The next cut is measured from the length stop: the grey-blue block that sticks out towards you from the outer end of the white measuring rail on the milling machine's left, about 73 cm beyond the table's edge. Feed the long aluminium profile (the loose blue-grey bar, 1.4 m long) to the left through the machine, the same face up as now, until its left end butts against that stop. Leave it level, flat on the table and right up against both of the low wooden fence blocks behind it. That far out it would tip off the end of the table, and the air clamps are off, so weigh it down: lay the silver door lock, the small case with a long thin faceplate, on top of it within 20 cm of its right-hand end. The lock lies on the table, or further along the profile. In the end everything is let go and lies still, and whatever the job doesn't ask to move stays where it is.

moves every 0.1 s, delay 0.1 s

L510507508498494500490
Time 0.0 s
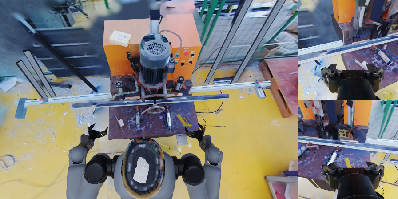C565 R577792334478557579596500527102e570755188 L409794333521559578597499475102e407746186

L521514516496489500490
L529509517497491498493e497520515
L527509517497491498500e462501522
L528514517496489500500
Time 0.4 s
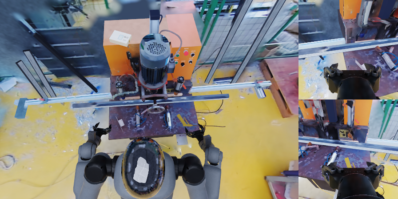C565 R577792334478557579596500527102e570755188 L415800340508564577600497492092e404753193

L527513513496492500500
L530513508495490499500e471519542
L529516507494486499500e488534548
L534516501494485499500
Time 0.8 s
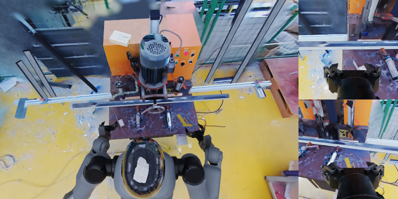C565 R577792334478557579596500527102e570755188 L425807345493569572599497512092e394760207

L532515497494485499500
L529514492494486498500e536536524
L523511492496489499500e529525518
L518510492496491499500
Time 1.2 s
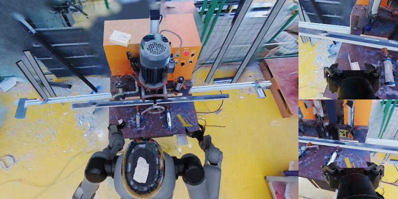C565 R577792334478557579596500527102e570755188 L435812343480575563594498533092e403775219

L510506496498495499500
L509504498499496499500e498506515
L507505496498495500500e497507518
L509504497498496500500
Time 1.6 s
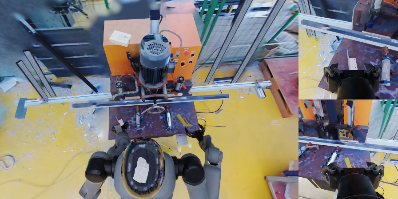C565 R577792334478557579596500527102e570755188 L438814341475577559591499541092e409780223

L508504497498496500500
L507504497498497500500e505505509
L506504497499497500500e506504506
L505503498499497500500
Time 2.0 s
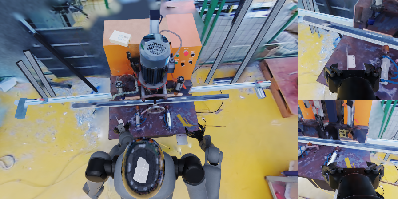C565 R577792334478557579596500527102e570755188 L441815340472578556589499546092e413783226

L506504497498497499500
L502503498
L499501499
hold
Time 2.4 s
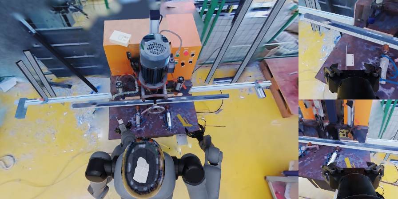C565 R577792334478557579596500527102e570755188 L443816339471579554588499548092e419784225

hold
hold
L496509505500500501474
L493517511500500501474
L491521514500500501481
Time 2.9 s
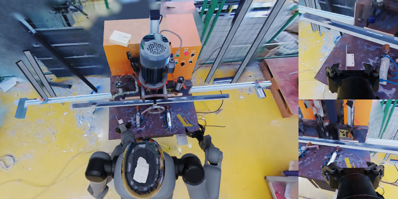C565 R577792334478557579596500527102e570755188 L441819341471579554588500548070e417784226

L492518513500500500495e478499517
L494512508e479499516
L495509507
L499511506
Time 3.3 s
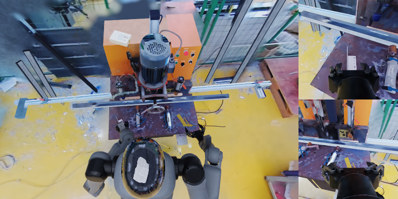C565 R577792334478557579596500527102e570755188 L439825345471579554588499548066e411783230

L497511506
L497507504
L498506503e491499507
L499506503e491499508
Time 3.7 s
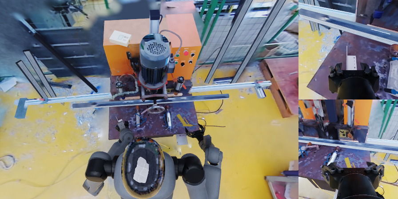C565 R577792334478557579596500527102e570755188 L438828347471579554588499548066e410783231

L499506503
L500506502
L500506503
L499505502
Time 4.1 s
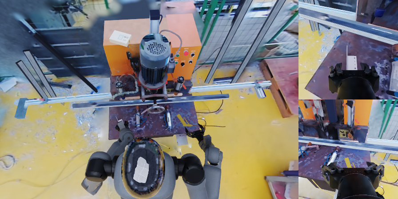C565 R577792334478557579596500527102e570755188 L437831348471579554588500548066e408783233

L499502501
hold
hold
hold
L500500501500500500460
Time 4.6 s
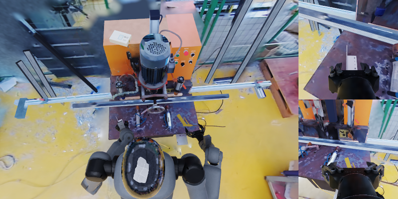C565 R577792334478557579596500527102e570755188 L437831348471579554588500548066e408783233

L500500501500500500460
L500500500500500500460
L500500500500500500464
L500500500500500500464
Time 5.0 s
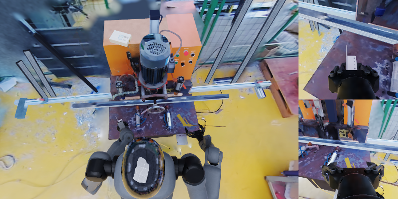C565 R577792334478557579596500527102e570755188 L437831348471579554588500548037e408783233

L500500500500500500464
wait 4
L501494500
L501487500
L508475500501507500490
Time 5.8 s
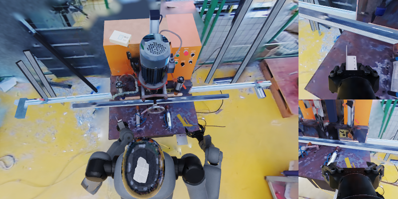C565 R577792334478557579596500527102e570755188 L437830347471579553588500548037e406783233

L514466500501514499490
L516461498501517499490
L517458498501518500490e467488517
L522461497502518500490e466488524
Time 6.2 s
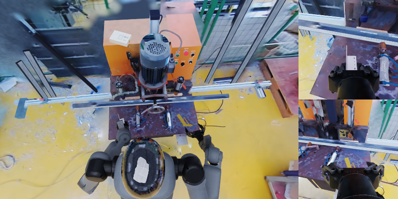C565 R577792334478557579596500527102e570755188 L444817346485580557597500526037e399780236

L528462497503518500490
L533475493501519499490
L532482494501519500490e465481538
L533491492501517500490e474484536
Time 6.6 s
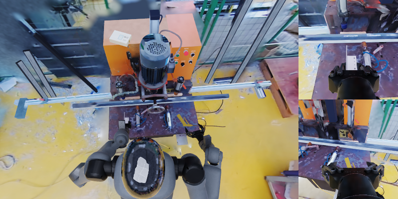C565 R577792334478557579596500527102e570755188 L456806344501580561600500499037e387775246

L535494492501515500490
L529497492500512500490
L529497493500512500490e493493528
L533498492501513500490e493492534
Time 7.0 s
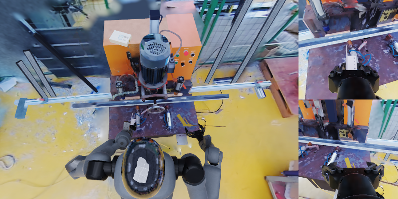C565 R577792334478557579596500527102e570755188 L469805341512579559598500480037e382771258

L531499493501512500490
L530500491500512500490
L534499491500513499490e500492536
L531499492500512499490e500491536
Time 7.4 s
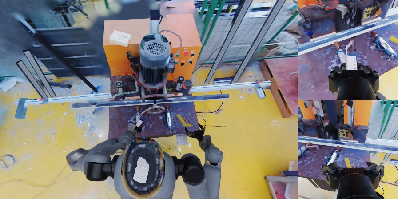C565 R577792334478557579596500527102e570755188 L483805337524579556593499462037e381769270

L529499493501513501490
L534500491501514500490
L531499492500512499490e507491535
L526506494500511500490e505489533
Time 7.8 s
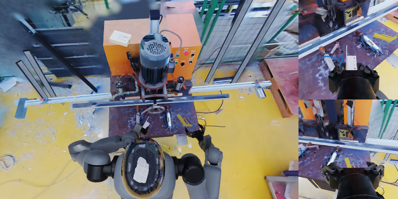C565 R577792334478557579596500527102e570755188 L495805334534579551584499446037e382766283

L527511496501512501490
L520523497500507501490
L514530500e506499511
L507525500e503494514
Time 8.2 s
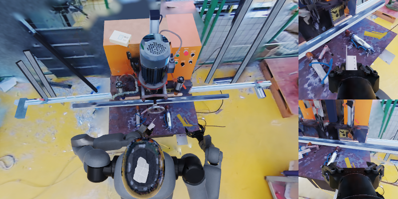C565 R577792334478557579596500527102e570755188 L503813333539579548578499438037e384764291

L505522501
L505522502
L504524500e502495511
L503513500e502490517
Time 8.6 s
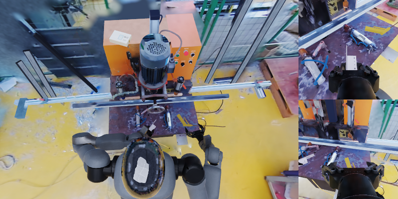C565 R577792334478557579596500527102e570755188 L505823334538579547579499438037e385763294

L502509501
L502510500
L501511499e501494509
L501509499e502492512
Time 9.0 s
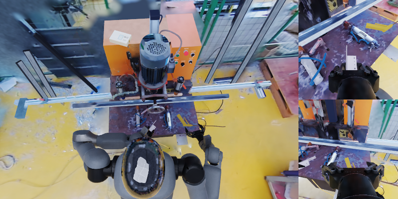C565 R577792334478557579596500527102e570755188 L505827334538579547579499438037e385761298

L502506500
L501504500
L502503500
L502504500e502495509
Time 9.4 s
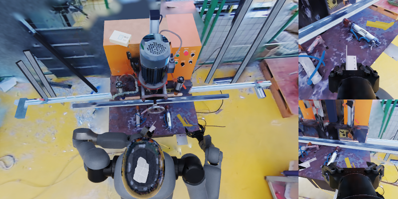C565 R577792334478557579596500527102e570755188 L505829334538579548578500438037e385759301

L502506499e503494510
L502504500
L502502499
L502499500
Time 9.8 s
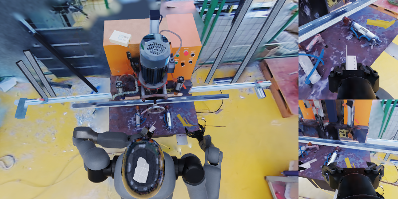C565 R577792334478557579596500527102e570755188 L505831334538579547578500438037e385758302

L503499500
L502499500
L502499499
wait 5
R500500500500500500489 L501500500500500500526
R500500500500500500489 L500500500500500500526
R500500500500500500492 L500500500500500500522
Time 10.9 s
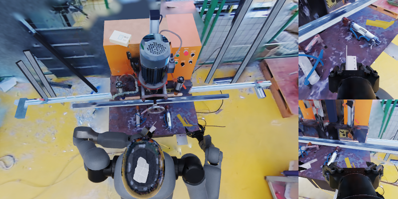C565 R577792334478557579596500527094e570755188 L506831334539579548578499438055e386758302

L499501501500500500507
hold
hold
hold
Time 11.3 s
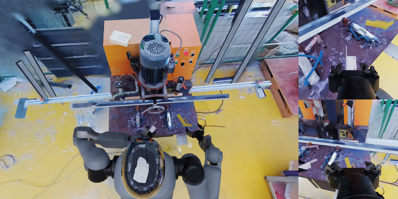C565 R577792334478557579596500527092e571755187 L506831334539579548578499438061e385757302

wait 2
L496487496
L493473492
Re511489496 L494464490
Re515486495 L494464490
R498502498 L487468492
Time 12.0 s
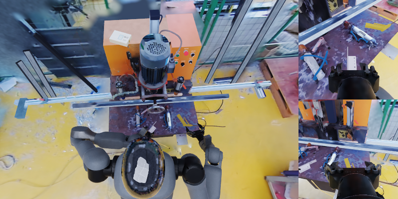C565 R577792335478557579596500527092e572753187 L502820331538579547578500438061e381753302

L481470494
L479474496e479474499
Re516486496 L478476497e476469496
Re518483496 L474479498
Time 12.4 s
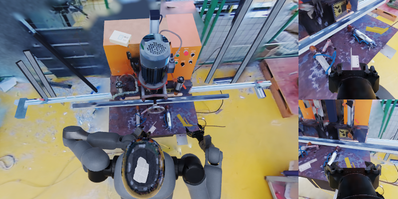C565 R577791335478557579597500526092e574752186 L492809329538579548578500438061e372744298

R499502499 L472481499
L471487505499502501500
L470492511499504503500
Re515485497 L467495515499504505500
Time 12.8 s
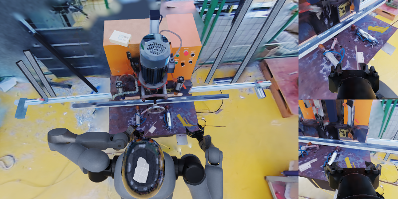C565 R577792334478558579596500527092e578748186 L480805330538581545576500435061e362731291

Re517483497 L480497510499502503500
R491504501497499499500 L481499512499501502500
R483504505495500499500 L474501514498503503500e489474485
R477501508496499499500 L465502521499503505500e488473482
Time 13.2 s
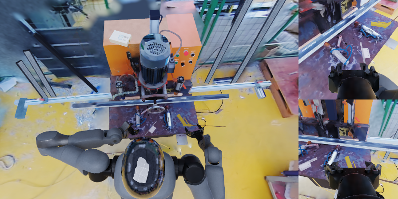C565 R574794335479561576596500526092e583746187 L470804334537583541573501432061e356721283

R484499506e527489507 L478502513500502503500
R484500506497499499500e533486509 L478502513499501503500
R480506504494498498500 L473502513498503503500
R475502507495498499500 L465502521499503504500
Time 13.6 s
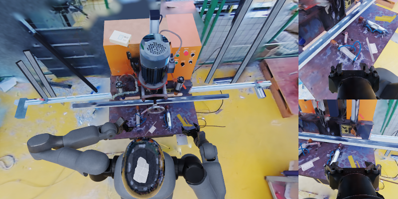C565 R567795337480566572596500528092e592745192 L459805339535586538570503428061e353713278

R484501505e540481517 L478502514499502503500
R483504502497498499500 L477503513499502504500
R480507502495499499500 L473503513498503504500
R476505504494498499500e556474545 L465503519499502505500
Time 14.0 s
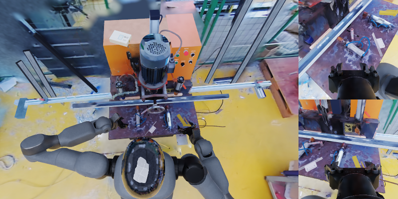C565 R560796339480570569596500527092e605741201 L449806344532588534566505425061e352706275

R483504501496498499500e542476535 L476502513499502503500
R485506500496498498500 L477502512499502503500
R481509498494499499500 L471503514498503504500
R477507500495499499500e529493546 L465503519498503505500
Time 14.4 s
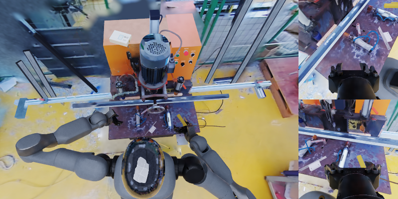C565 R553798340480574564596501529092e618736215 L438807349530591530562506422061e352700275

R485505499497499499500e524487536 L477502514499501503500
R488506497498496499500 L478502513499501503500
R487509496498495499500 L473503513498504503500
R486510496499494500500e518479528 L465502519499503504500
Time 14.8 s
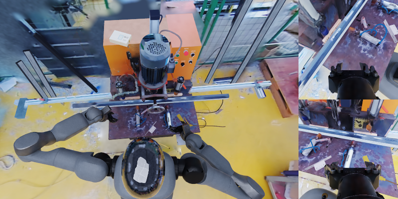C565 R546799340477576561594501534092e625733228 L428807354527592527558507419061e352696275

R493507497499497500500e519473527 L476502513499501503500
R495510494498496499500 L478502513499502503500e504487508
R490510494499494499500 L473502514498504504500e505482512
R490512493499494499500e510484521 L464502519498503505500
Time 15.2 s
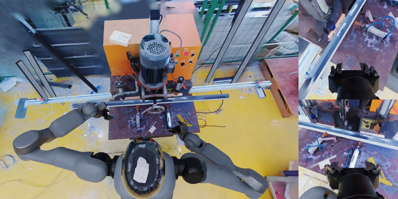C565 R540801339471575560591501542092e629728235 L417808359524594524554507416061e353693277

R495509495499497500500e511480522 L476502513499501503500
R496511493499496499500 L477502514499502504500
R491512492499495499500 L474503516498505505500e513477523
R488513491499495500500 L466503521498505507500e516475528
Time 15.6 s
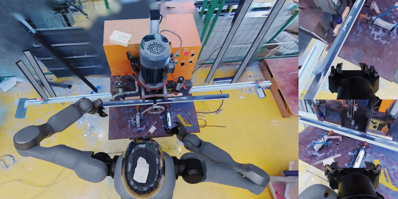C565 R535804337466574558586500550092e631726240 L407809365520596520549508413061e356688283

R494509494e503494510 L477502513498503505500
R492512492499495500500e503496511 L484504516497506507500
R486515490500491499500 L484507521494510511500
R482518488500491500500 L486504530495512513500
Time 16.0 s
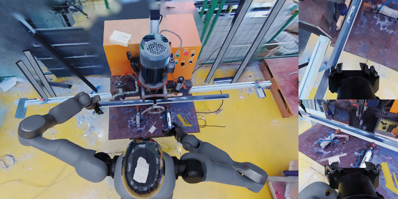C565 R528807334459573555580500560092e630729242 L399811371511599512539507408061e364680296

R480518489500491501500 L490504529495512513500
R491513493499496500500 L495503516497507508500e529490531
R494511494499497500500e501501509 L497502515497506507500e527492526
R490511493500494500500e502501510 L495504512496507508500
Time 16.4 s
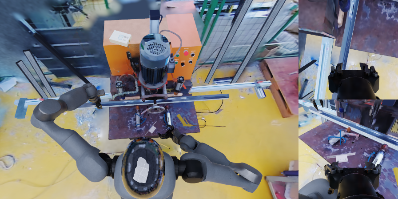C565 R520811331451571551573501569092e628735242 L396812378498600505526505404061e377675312

R491513492499494499500 L498503516497508508500
R497509496 L499502510498504505500
R498507497499499500500 L500502508499503504500
R498507496500498500500e502497506 L499502507498504504500
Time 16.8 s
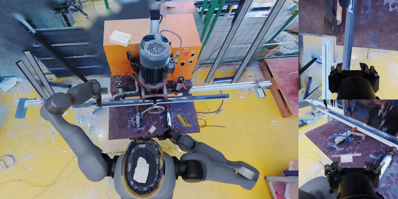C565 R516814329448571547567500575092e628737245 L395813383490600502518503402061e385675320

R498508495500499500500e503497507 L500502507498504504500
R500508496499499500500 L499501507499503503500
R501507497499499500500 L500502506498503503500e516499510
R501506498 L500502505498503503500e517499510
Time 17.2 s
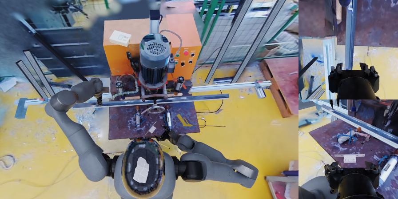C565 R513815328445571545563500577092e628738246 L394814386486599499513501401061e389676324

R500506496499500499500 L499501505499503503500
R500506496499499499500 L498502504499502502500
R502505498e503495505 L500502502
R505504499e503494504
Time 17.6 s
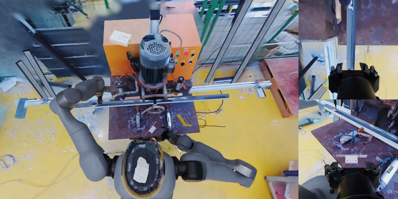C565 R511816327444570543561500579092e627740247 L394814387483599499510500401061e393676326

R506504499
R506504499
R506504499
R506503499
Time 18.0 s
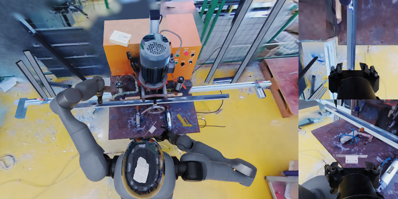C565 R511816327444571544561500579092e627739248 L394814387483599498510500400061e393676327

R504503498
R503502499
hold
hold
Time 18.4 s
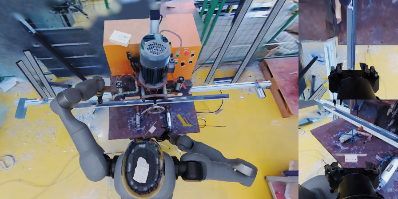C565 R512817327445571544562500578092e627739248 L394814387483599498510500400061e394676327

hold
hold
R494507505500501500486 L503510499
R489514510500501500486 L506521498
R485517512500501501490 L506525498
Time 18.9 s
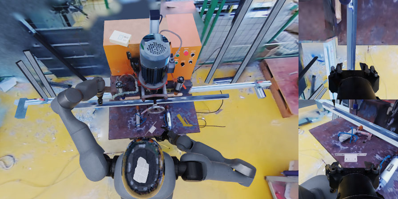C565 R510820329445571544563500578081e626743248 L395819387483598498510500400061e394678328

R487517512 L505521500
R491511508 L503511502
R493509507e497508512 L503510501
R493510506e497507513 L502512502
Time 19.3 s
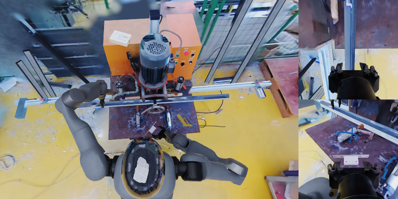C565 R506825332445571544564501577078e621751250 L396825387483598498510500400061e395683330

R493510506 L502513500
R495505504 L502507501
R497503503 L503505502
R497504502 L503506502
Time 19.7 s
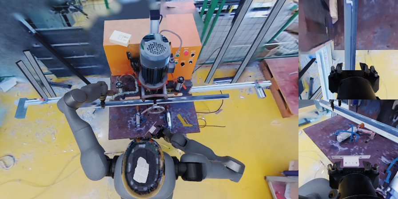C565 R505828334445571545564501577078e620753253 L396829386482598498510500400061e396686331

R497505502e501499510 L502507501
R497505502e502498511 L502506502
R499504502 L502505502
R498504501 L503505501
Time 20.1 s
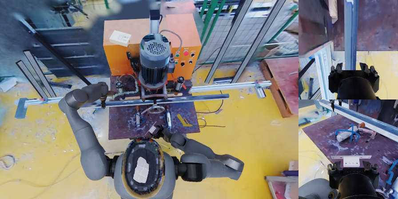C565 R504830334445571544563501577078e620754255 L396832386482598498510500400061e397688332

R498503501 L502504501
R498501501 L502502501
Re501498505 L502500502
R498499501e501498505 L502500502
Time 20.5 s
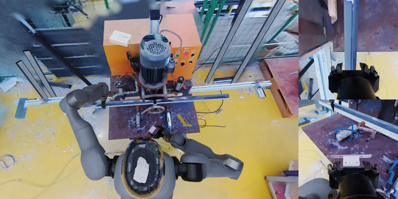C565 R503831335445571544564501577078e620754255 L397833386482598498510500400061e397689332

L502500501
hold
hold
hold
R500500500500500500460 L500500500500500500460
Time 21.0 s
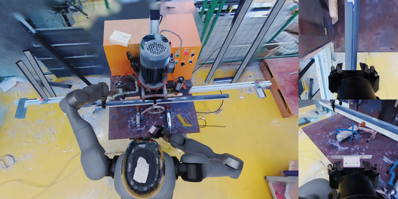C565 R503831335445571544563501577078e620754256 L397833387483598498510500400061e397689333

R500500500500500500460 L500500500500500500460
R500500500500500500460 L500500500500500500460
R500500500500500500460 L500500499500500500466
R500500500500500500460 L500500500500500500466
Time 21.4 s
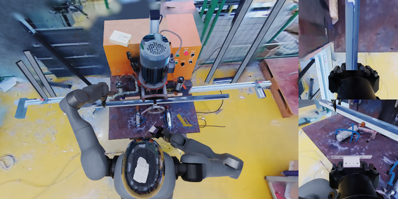C565 R503831335445571544563501577056e620754256 L397833387483598499510500400035e397689332

R500500500500500500460 L500500499500500500466
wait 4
R502495500 L499497500
R504490500 L497494500500500501490
R510483503 L493493500
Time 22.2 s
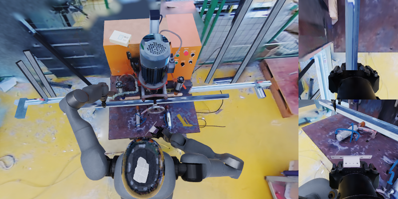C565 R504830334446572544563501577056e621751256 L397832386483598498510500400035e396688332

R514478506 L488493502
R520475508 L481495502
R521473508e517467502 L478497503
R523475511e515467503 L473497507
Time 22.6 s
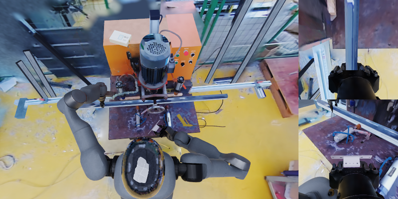C565 R512822337446572544564501577056e626743256 L392831385483599498509499400035e394687331

R523477512 L469496511
R524483519501506500490 L466497512
R524487525501511500490 L466498512
R521492526501512500490 L468497510
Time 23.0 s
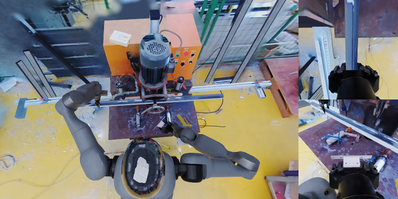C565 R522815344449572548570501572056e630734256 L382831388483599498509499400035e392689330

R522495528501512500490 L469497507
R517498522501509500490 L476497506e491506495
R517498523501510500490 L476497504e490506495
R519497527500512501490 L475497504
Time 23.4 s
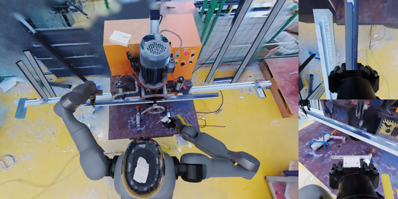C565 R531815354458572556580500559056e629735256 L372831388483598498509499400035e389691328

R516497523501509500490 L478497503
R517496524501509500490 L477497502
R519496527500512501490e497506509 L474498502
R517495526501510500490e498504510 L476498502
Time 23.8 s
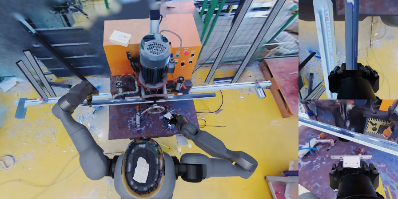C565 R539814364468572562589501545056e628738258 L365831388483599498509500400035e386693327

R516496525501509500490 L477498502
R518498526501511501490 L476497502
R517497524501509500490 L477497502
R516496524501510500490 L477498502e492508495
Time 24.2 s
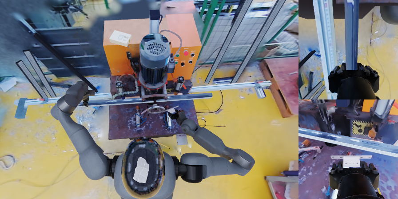C565 R546814373477572565594500533056e626741261 L358831387483599498509500400035e384695325

R517495526501511500490 L478499502e492509495
R515495524501509501490e497505513 L478499502
R509495515501505501490e501496511 L486497503
R508497512501504500490 L488496504
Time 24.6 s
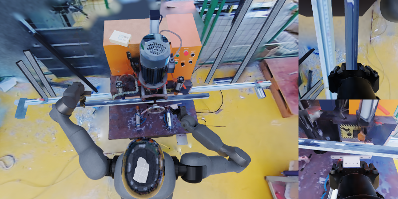C565 R552813381485571568598501521056e625745265 L352832386483599498509499400035e382697324

R508499512501505500490 L488497503
R508498512501505500490 L487498503
R506496511501503500490e500498509 L489498503
R504496510501503500490e501495509 L490497503
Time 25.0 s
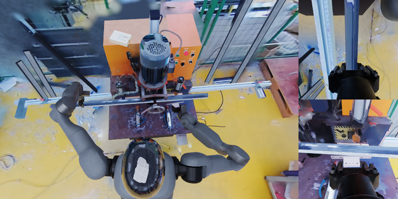C565 R555813385489571569599501515056e624745267 L349832387483599498509500400035e382698324

R505497508 L491497502
R503498506500502500490 L491497502
R503498506 L491497502
R502498507501502501490 L491497502
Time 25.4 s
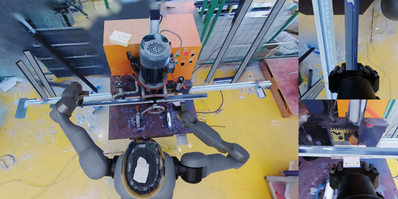C565 R557813387492572569599500512056e624744269 L347832387483599498509500400035e381698323

R503497507 L492497502
R500497504e502495506 L493497502
R499497503e502495505 L494497502
R500497502 L495497503
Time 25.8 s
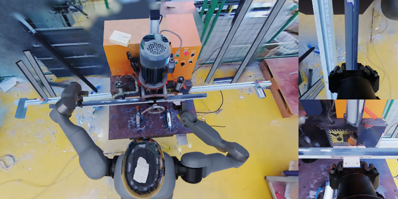C565 R558813389493571570600501510056e624744270 L347832386483599498509500400035e381699323

R500498501 L495497503
R500498501 L496498502
L498499501
L498499501
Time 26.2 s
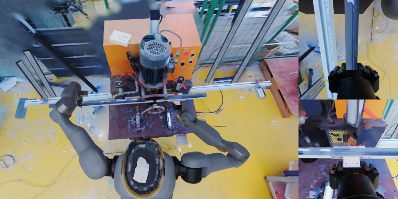C565 R558813389493571570600501510056e624744271 L346832387482598498509500400035e381699323

L498499501
hold
hold
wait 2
L500500500500500501522
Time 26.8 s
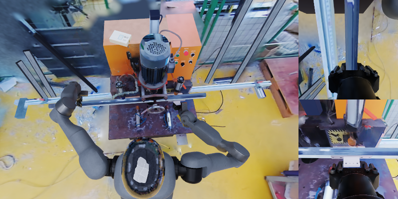C565 R558813389493571570600501510056e624744271 L345832387482598498510500400035e381699323

L500500500500500501522
L502500500499501500519
L503502498499501499506
L502502499
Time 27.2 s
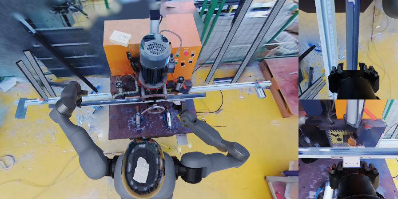C565 R558813389493571570600501510056e624744271 L345831387481598498510500400055e381699323

L502502499
L502502499
L516501500
L531501501
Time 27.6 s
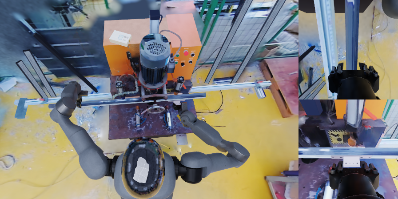C565 R558813389493571570600501510056e624744271 L346832387481598498510500401055e382698324

L537501503
L537501502
L537501501
L536501502e502498501
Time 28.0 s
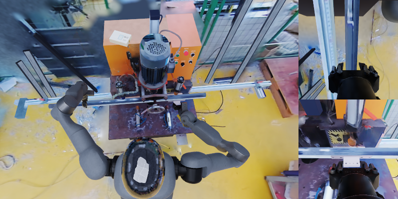C565 R558813389493571570600501510056e624744271 L360832388481598498510500401055e384695325

L536501502e502500501
L537501501
L535501500
L536500503
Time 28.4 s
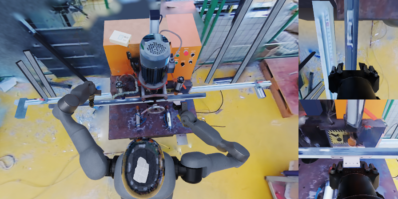C565 R558813389493571570600501510056e624744271 L374832389481598498510500400055e387695327

L535501503
L534501502
L521500501e501503501
L515500500e499503500
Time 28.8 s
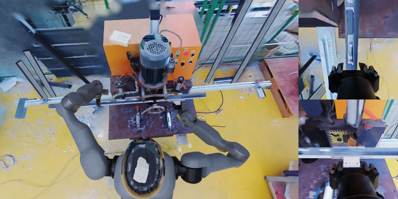C565 R558813389493571570600501510056e624744271 L386832391481598498509500400055e390694330

L515501500
L517501500
L516501501500500499500
L512501501
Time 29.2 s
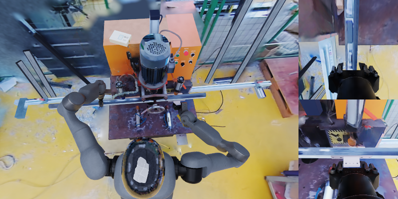C565 R558813389493571570600501510056e624744271 L392832391482598498510500400055e391695330

L509501501
L508500501
L508500500
L508500500
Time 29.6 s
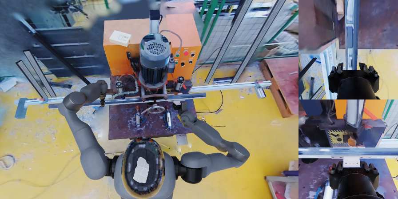C565 R558813389493571570600501510056e624744271 L394833391482598498510500401055e392695331

L508500501
L506500501
L503500501
hold
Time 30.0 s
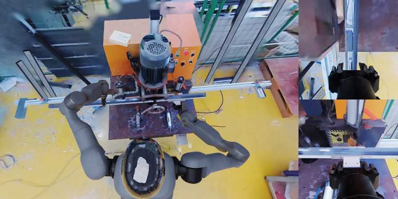C565 R558813389493571570600501510056e624744271 L396833391482598498510500400055e393695331

hold
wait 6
L501500500500500500460
L501500500500500500460
L500500500500500500460
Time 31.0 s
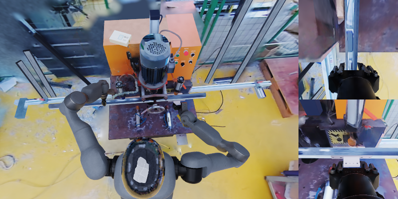C565 R558813389493571570600501510056e624744271 L397833391482598498510500400035e393695331

L500500500500500500466
L500500500500500500466
L500500500500500500466
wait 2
L498497500
L496493499
L489492499
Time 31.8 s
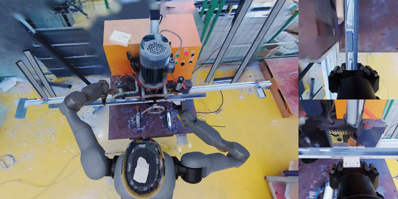C565 R558813389493571570600501510056e624744271 L397832390482598498510499400035e392695331

L483492502
L475495503
Re502494506 L470496502
Re503492506 L465496502
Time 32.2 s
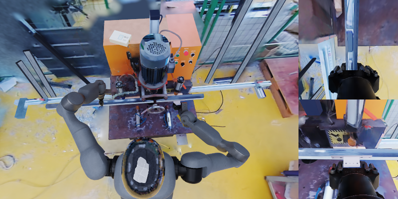C565 R558812389492571570600501510056e624743271 L389831389483598497509499400035e389694329

L463496503501498501490
R499505507 L461496504
R499509514 L461496504
R501509520 L460497502
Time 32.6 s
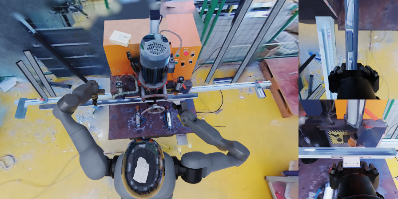C565 R557814392492571570599501510056e624744273 L375831389483598498510499401035e385695326

R502509520 L461497502e486508491
R501507520 L461497502e486510491
R500505520 L464498503
R500503513e498495515 L478497505
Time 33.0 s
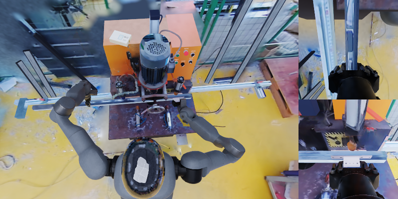C565 R557817399492571570599501510056e621747278 L360832388483598497510499401035e381698323

R500501512e499493515 L480497505
R501501513 L479497504
R501500514 L477497504
R500501508 L484497503
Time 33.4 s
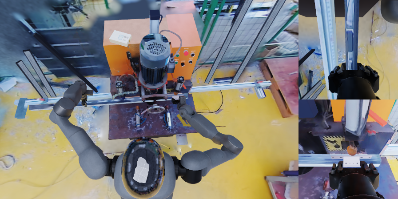C565 R557817404492571570599501510056e619746282 L354832388483598497510499400035e380700322

R500500507 L486497503
R500500507e500492511 L486497503
R500500508e501491512 L485497503
R501500507 L487497503
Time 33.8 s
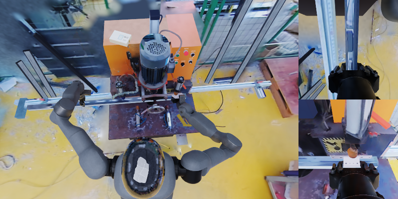C565 R556817406492571570599501510056e619746285 L350832388483598497510499400035e379701322

R502500506 L488497503
R500500505 L489496503
R500500505 L489496503
R501500505 L488496503
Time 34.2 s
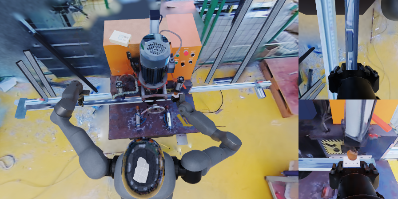C565 R556817408492571570600501510056e618745287 L348832388483598497510499400035e379702322

R500500503e501492508 L491497502
Re502491507 L494497502
R502499501 L495496503
R503499501 L495496503
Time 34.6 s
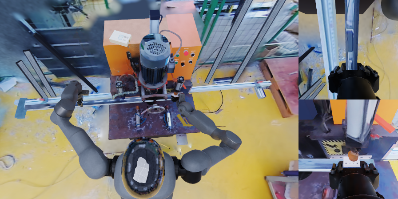C565 R555817409492571570599501510056e618744288 L347832388483598497510499400035e379703322

R503500501 L495496503
R502500501 L497497502
L498498502
L498498502
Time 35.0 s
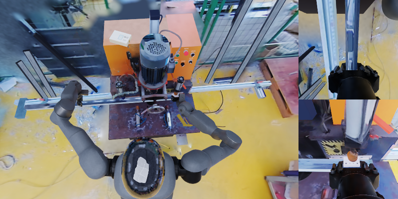C565 R556817409492571570599501510056e618744288 L346832389482598498510499401035e379703322

hold
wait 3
L499500500
L497500500
L496501500
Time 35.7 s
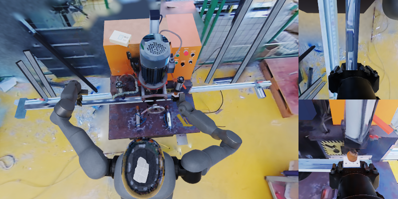C565 R556817409492571570599501510056e618744288 L345831389482598498511500401035e379703322

L495501499
L495501499
L494501499
L493501499
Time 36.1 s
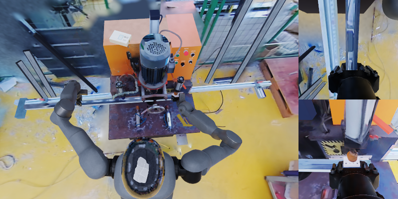C565 R556817409492571570599501510056e618744288 L344831389483598498510500401035e379703322

L491501499
L490500499
L500500500500500500490
hold
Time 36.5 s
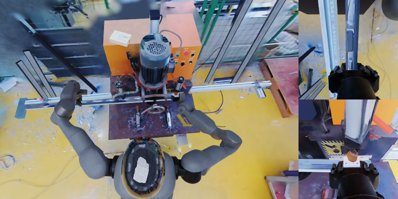C565 R556817409492571570599501510056e618744288 L344832389484599498510500401035e379704322

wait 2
R500502499
R500503498
R500505498
R499506498
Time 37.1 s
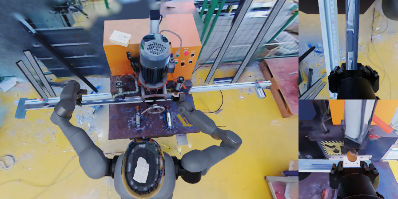C565 R556817409492571570600501510056e618744288 L344832389484599498510500401035e379704322

R499506498
R498505499
R498505499e500496504
R498505499e500496505
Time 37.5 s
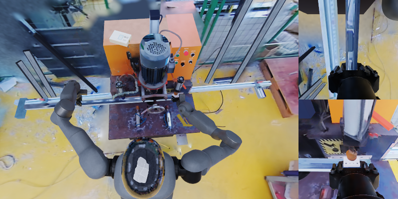C565 R556819409493570571600501510056e618744288 L344832389484599498510500401035e379704322

R499505498
R500500500
R500500500500500500490
hold
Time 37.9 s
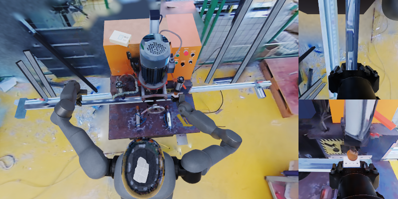C565 R556819410492570571600501510056e618743289 L344832389484599498510500401035e379704322

hold
hold
hold
R500501499500500500522 L499500500500500500518
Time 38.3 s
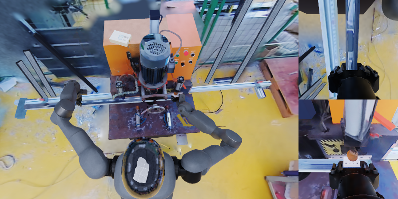C565 R556819410492570571600501510056e618743289 L344832389484599498510500401035e379703322

R500501499500500500522 L499500500500500500518
R500501500500500500519 L500500500500500500515
R500501499500500500507 L505504496499501499505
L505505496
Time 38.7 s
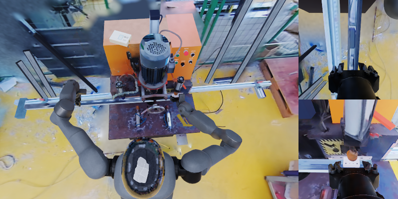C565 R556819410493570571600501510076e619743289 L343831390483598499511501401051e379703321

L503503497
L502502499
hold
R500499493 L501496498
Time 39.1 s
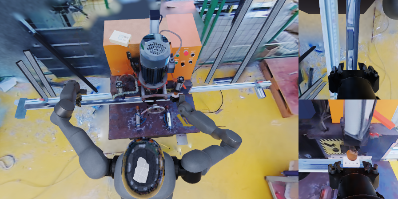C565 R556819409493570571600501510077e619743288 L344831389483599498510500401051e378702321

R500499486 L501491497
R500501483 L500481498
R500503483 L500474498
R501510488 L502470498
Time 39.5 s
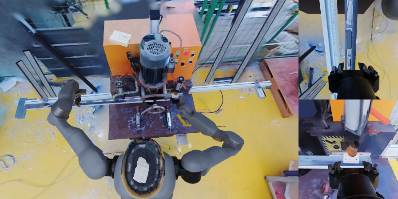C565 R557819404492570571600501510077e620742286 L344824389483599499510500401051e376698319

R502515493499500500500 L504470496
R502518495 L508473491
R502517497499500499500 L511477489e486485482
R501512498 L509487491e489493487
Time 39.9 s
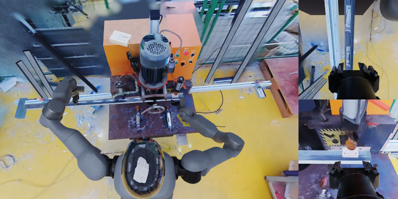C565 R558825402493570571600500510077e621743285 L345812386482598498510500401051e373690314

R500507501 L510490494
R500504503 L508488494
R499504502 L507488494
R499503502 L505492494
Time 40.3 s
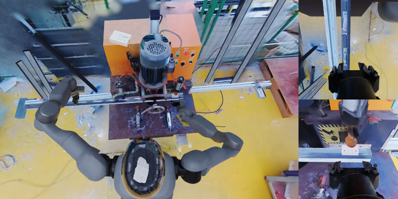C565 R558827402493571570600500509077e620743285 L348808383483599499510500401051e370686309

R499502502 L504493495
L502496497
R500501503
R499501506
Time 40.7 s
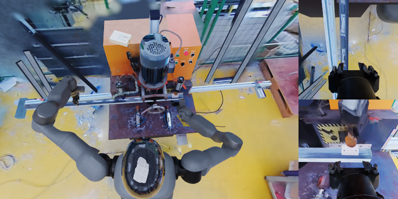C565 R558827403493571570600500510077e620744286 L350806382483599499510500401051e369685307

R499500506
R499499506
R499499507
R499499507
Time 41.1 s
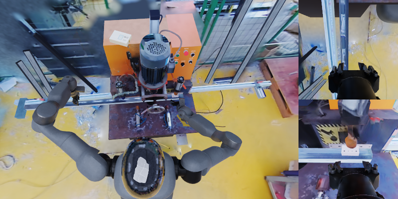C565 R558828404493571570600500510077e619744287 L350806382483599499510500401051e369685307

R500498505
R500496505
R500496505
R500496505
R500496505
R500496505
R500496505
R500496505
R501491496
R501486487
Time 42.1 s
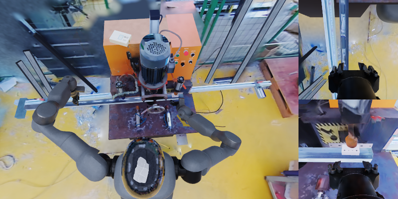C565 R558828404493571570600500510078e620743286 L350806382483599499510500401051e369685307

R501476478
R499469473
R499461473
R498460471
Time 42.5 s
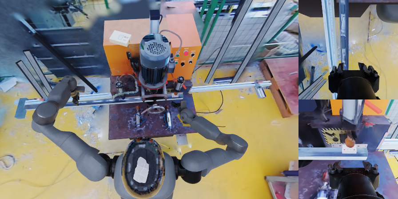C565 R559816394494571570600500509078e624738280 L350806382483599499510500401051e369685307

R498475483
R497491495
hold
hold
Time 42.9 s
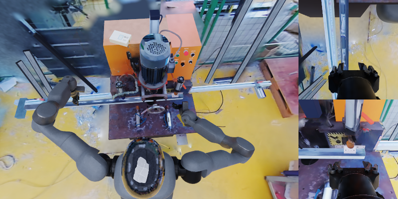C565 R559810389493571570600500510078e627733276 L350806382483599499510500401051e369685307

hold
hold
hold
hold
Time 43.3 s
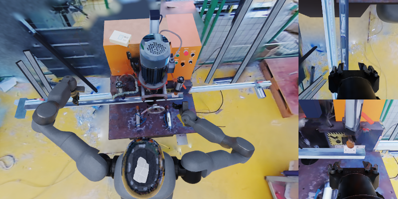C565 R559810389493571570600500510078e627733276 L350806382483599499510500401051e369685307

hold
hold
hold
hold
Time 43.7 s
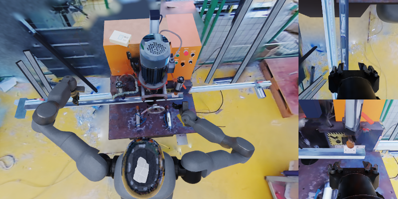C565 R559810389493571570600500510078e627733276 L350806382483599499510500401051e369685307

hold
hold
hold
hold
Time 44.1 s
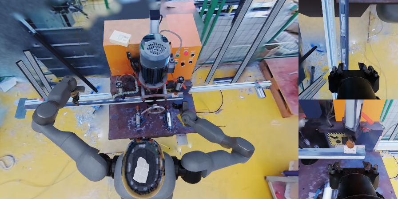C565 R559810389493571570600500510078e627733276 L350806382483599499510500401051e369685307

done
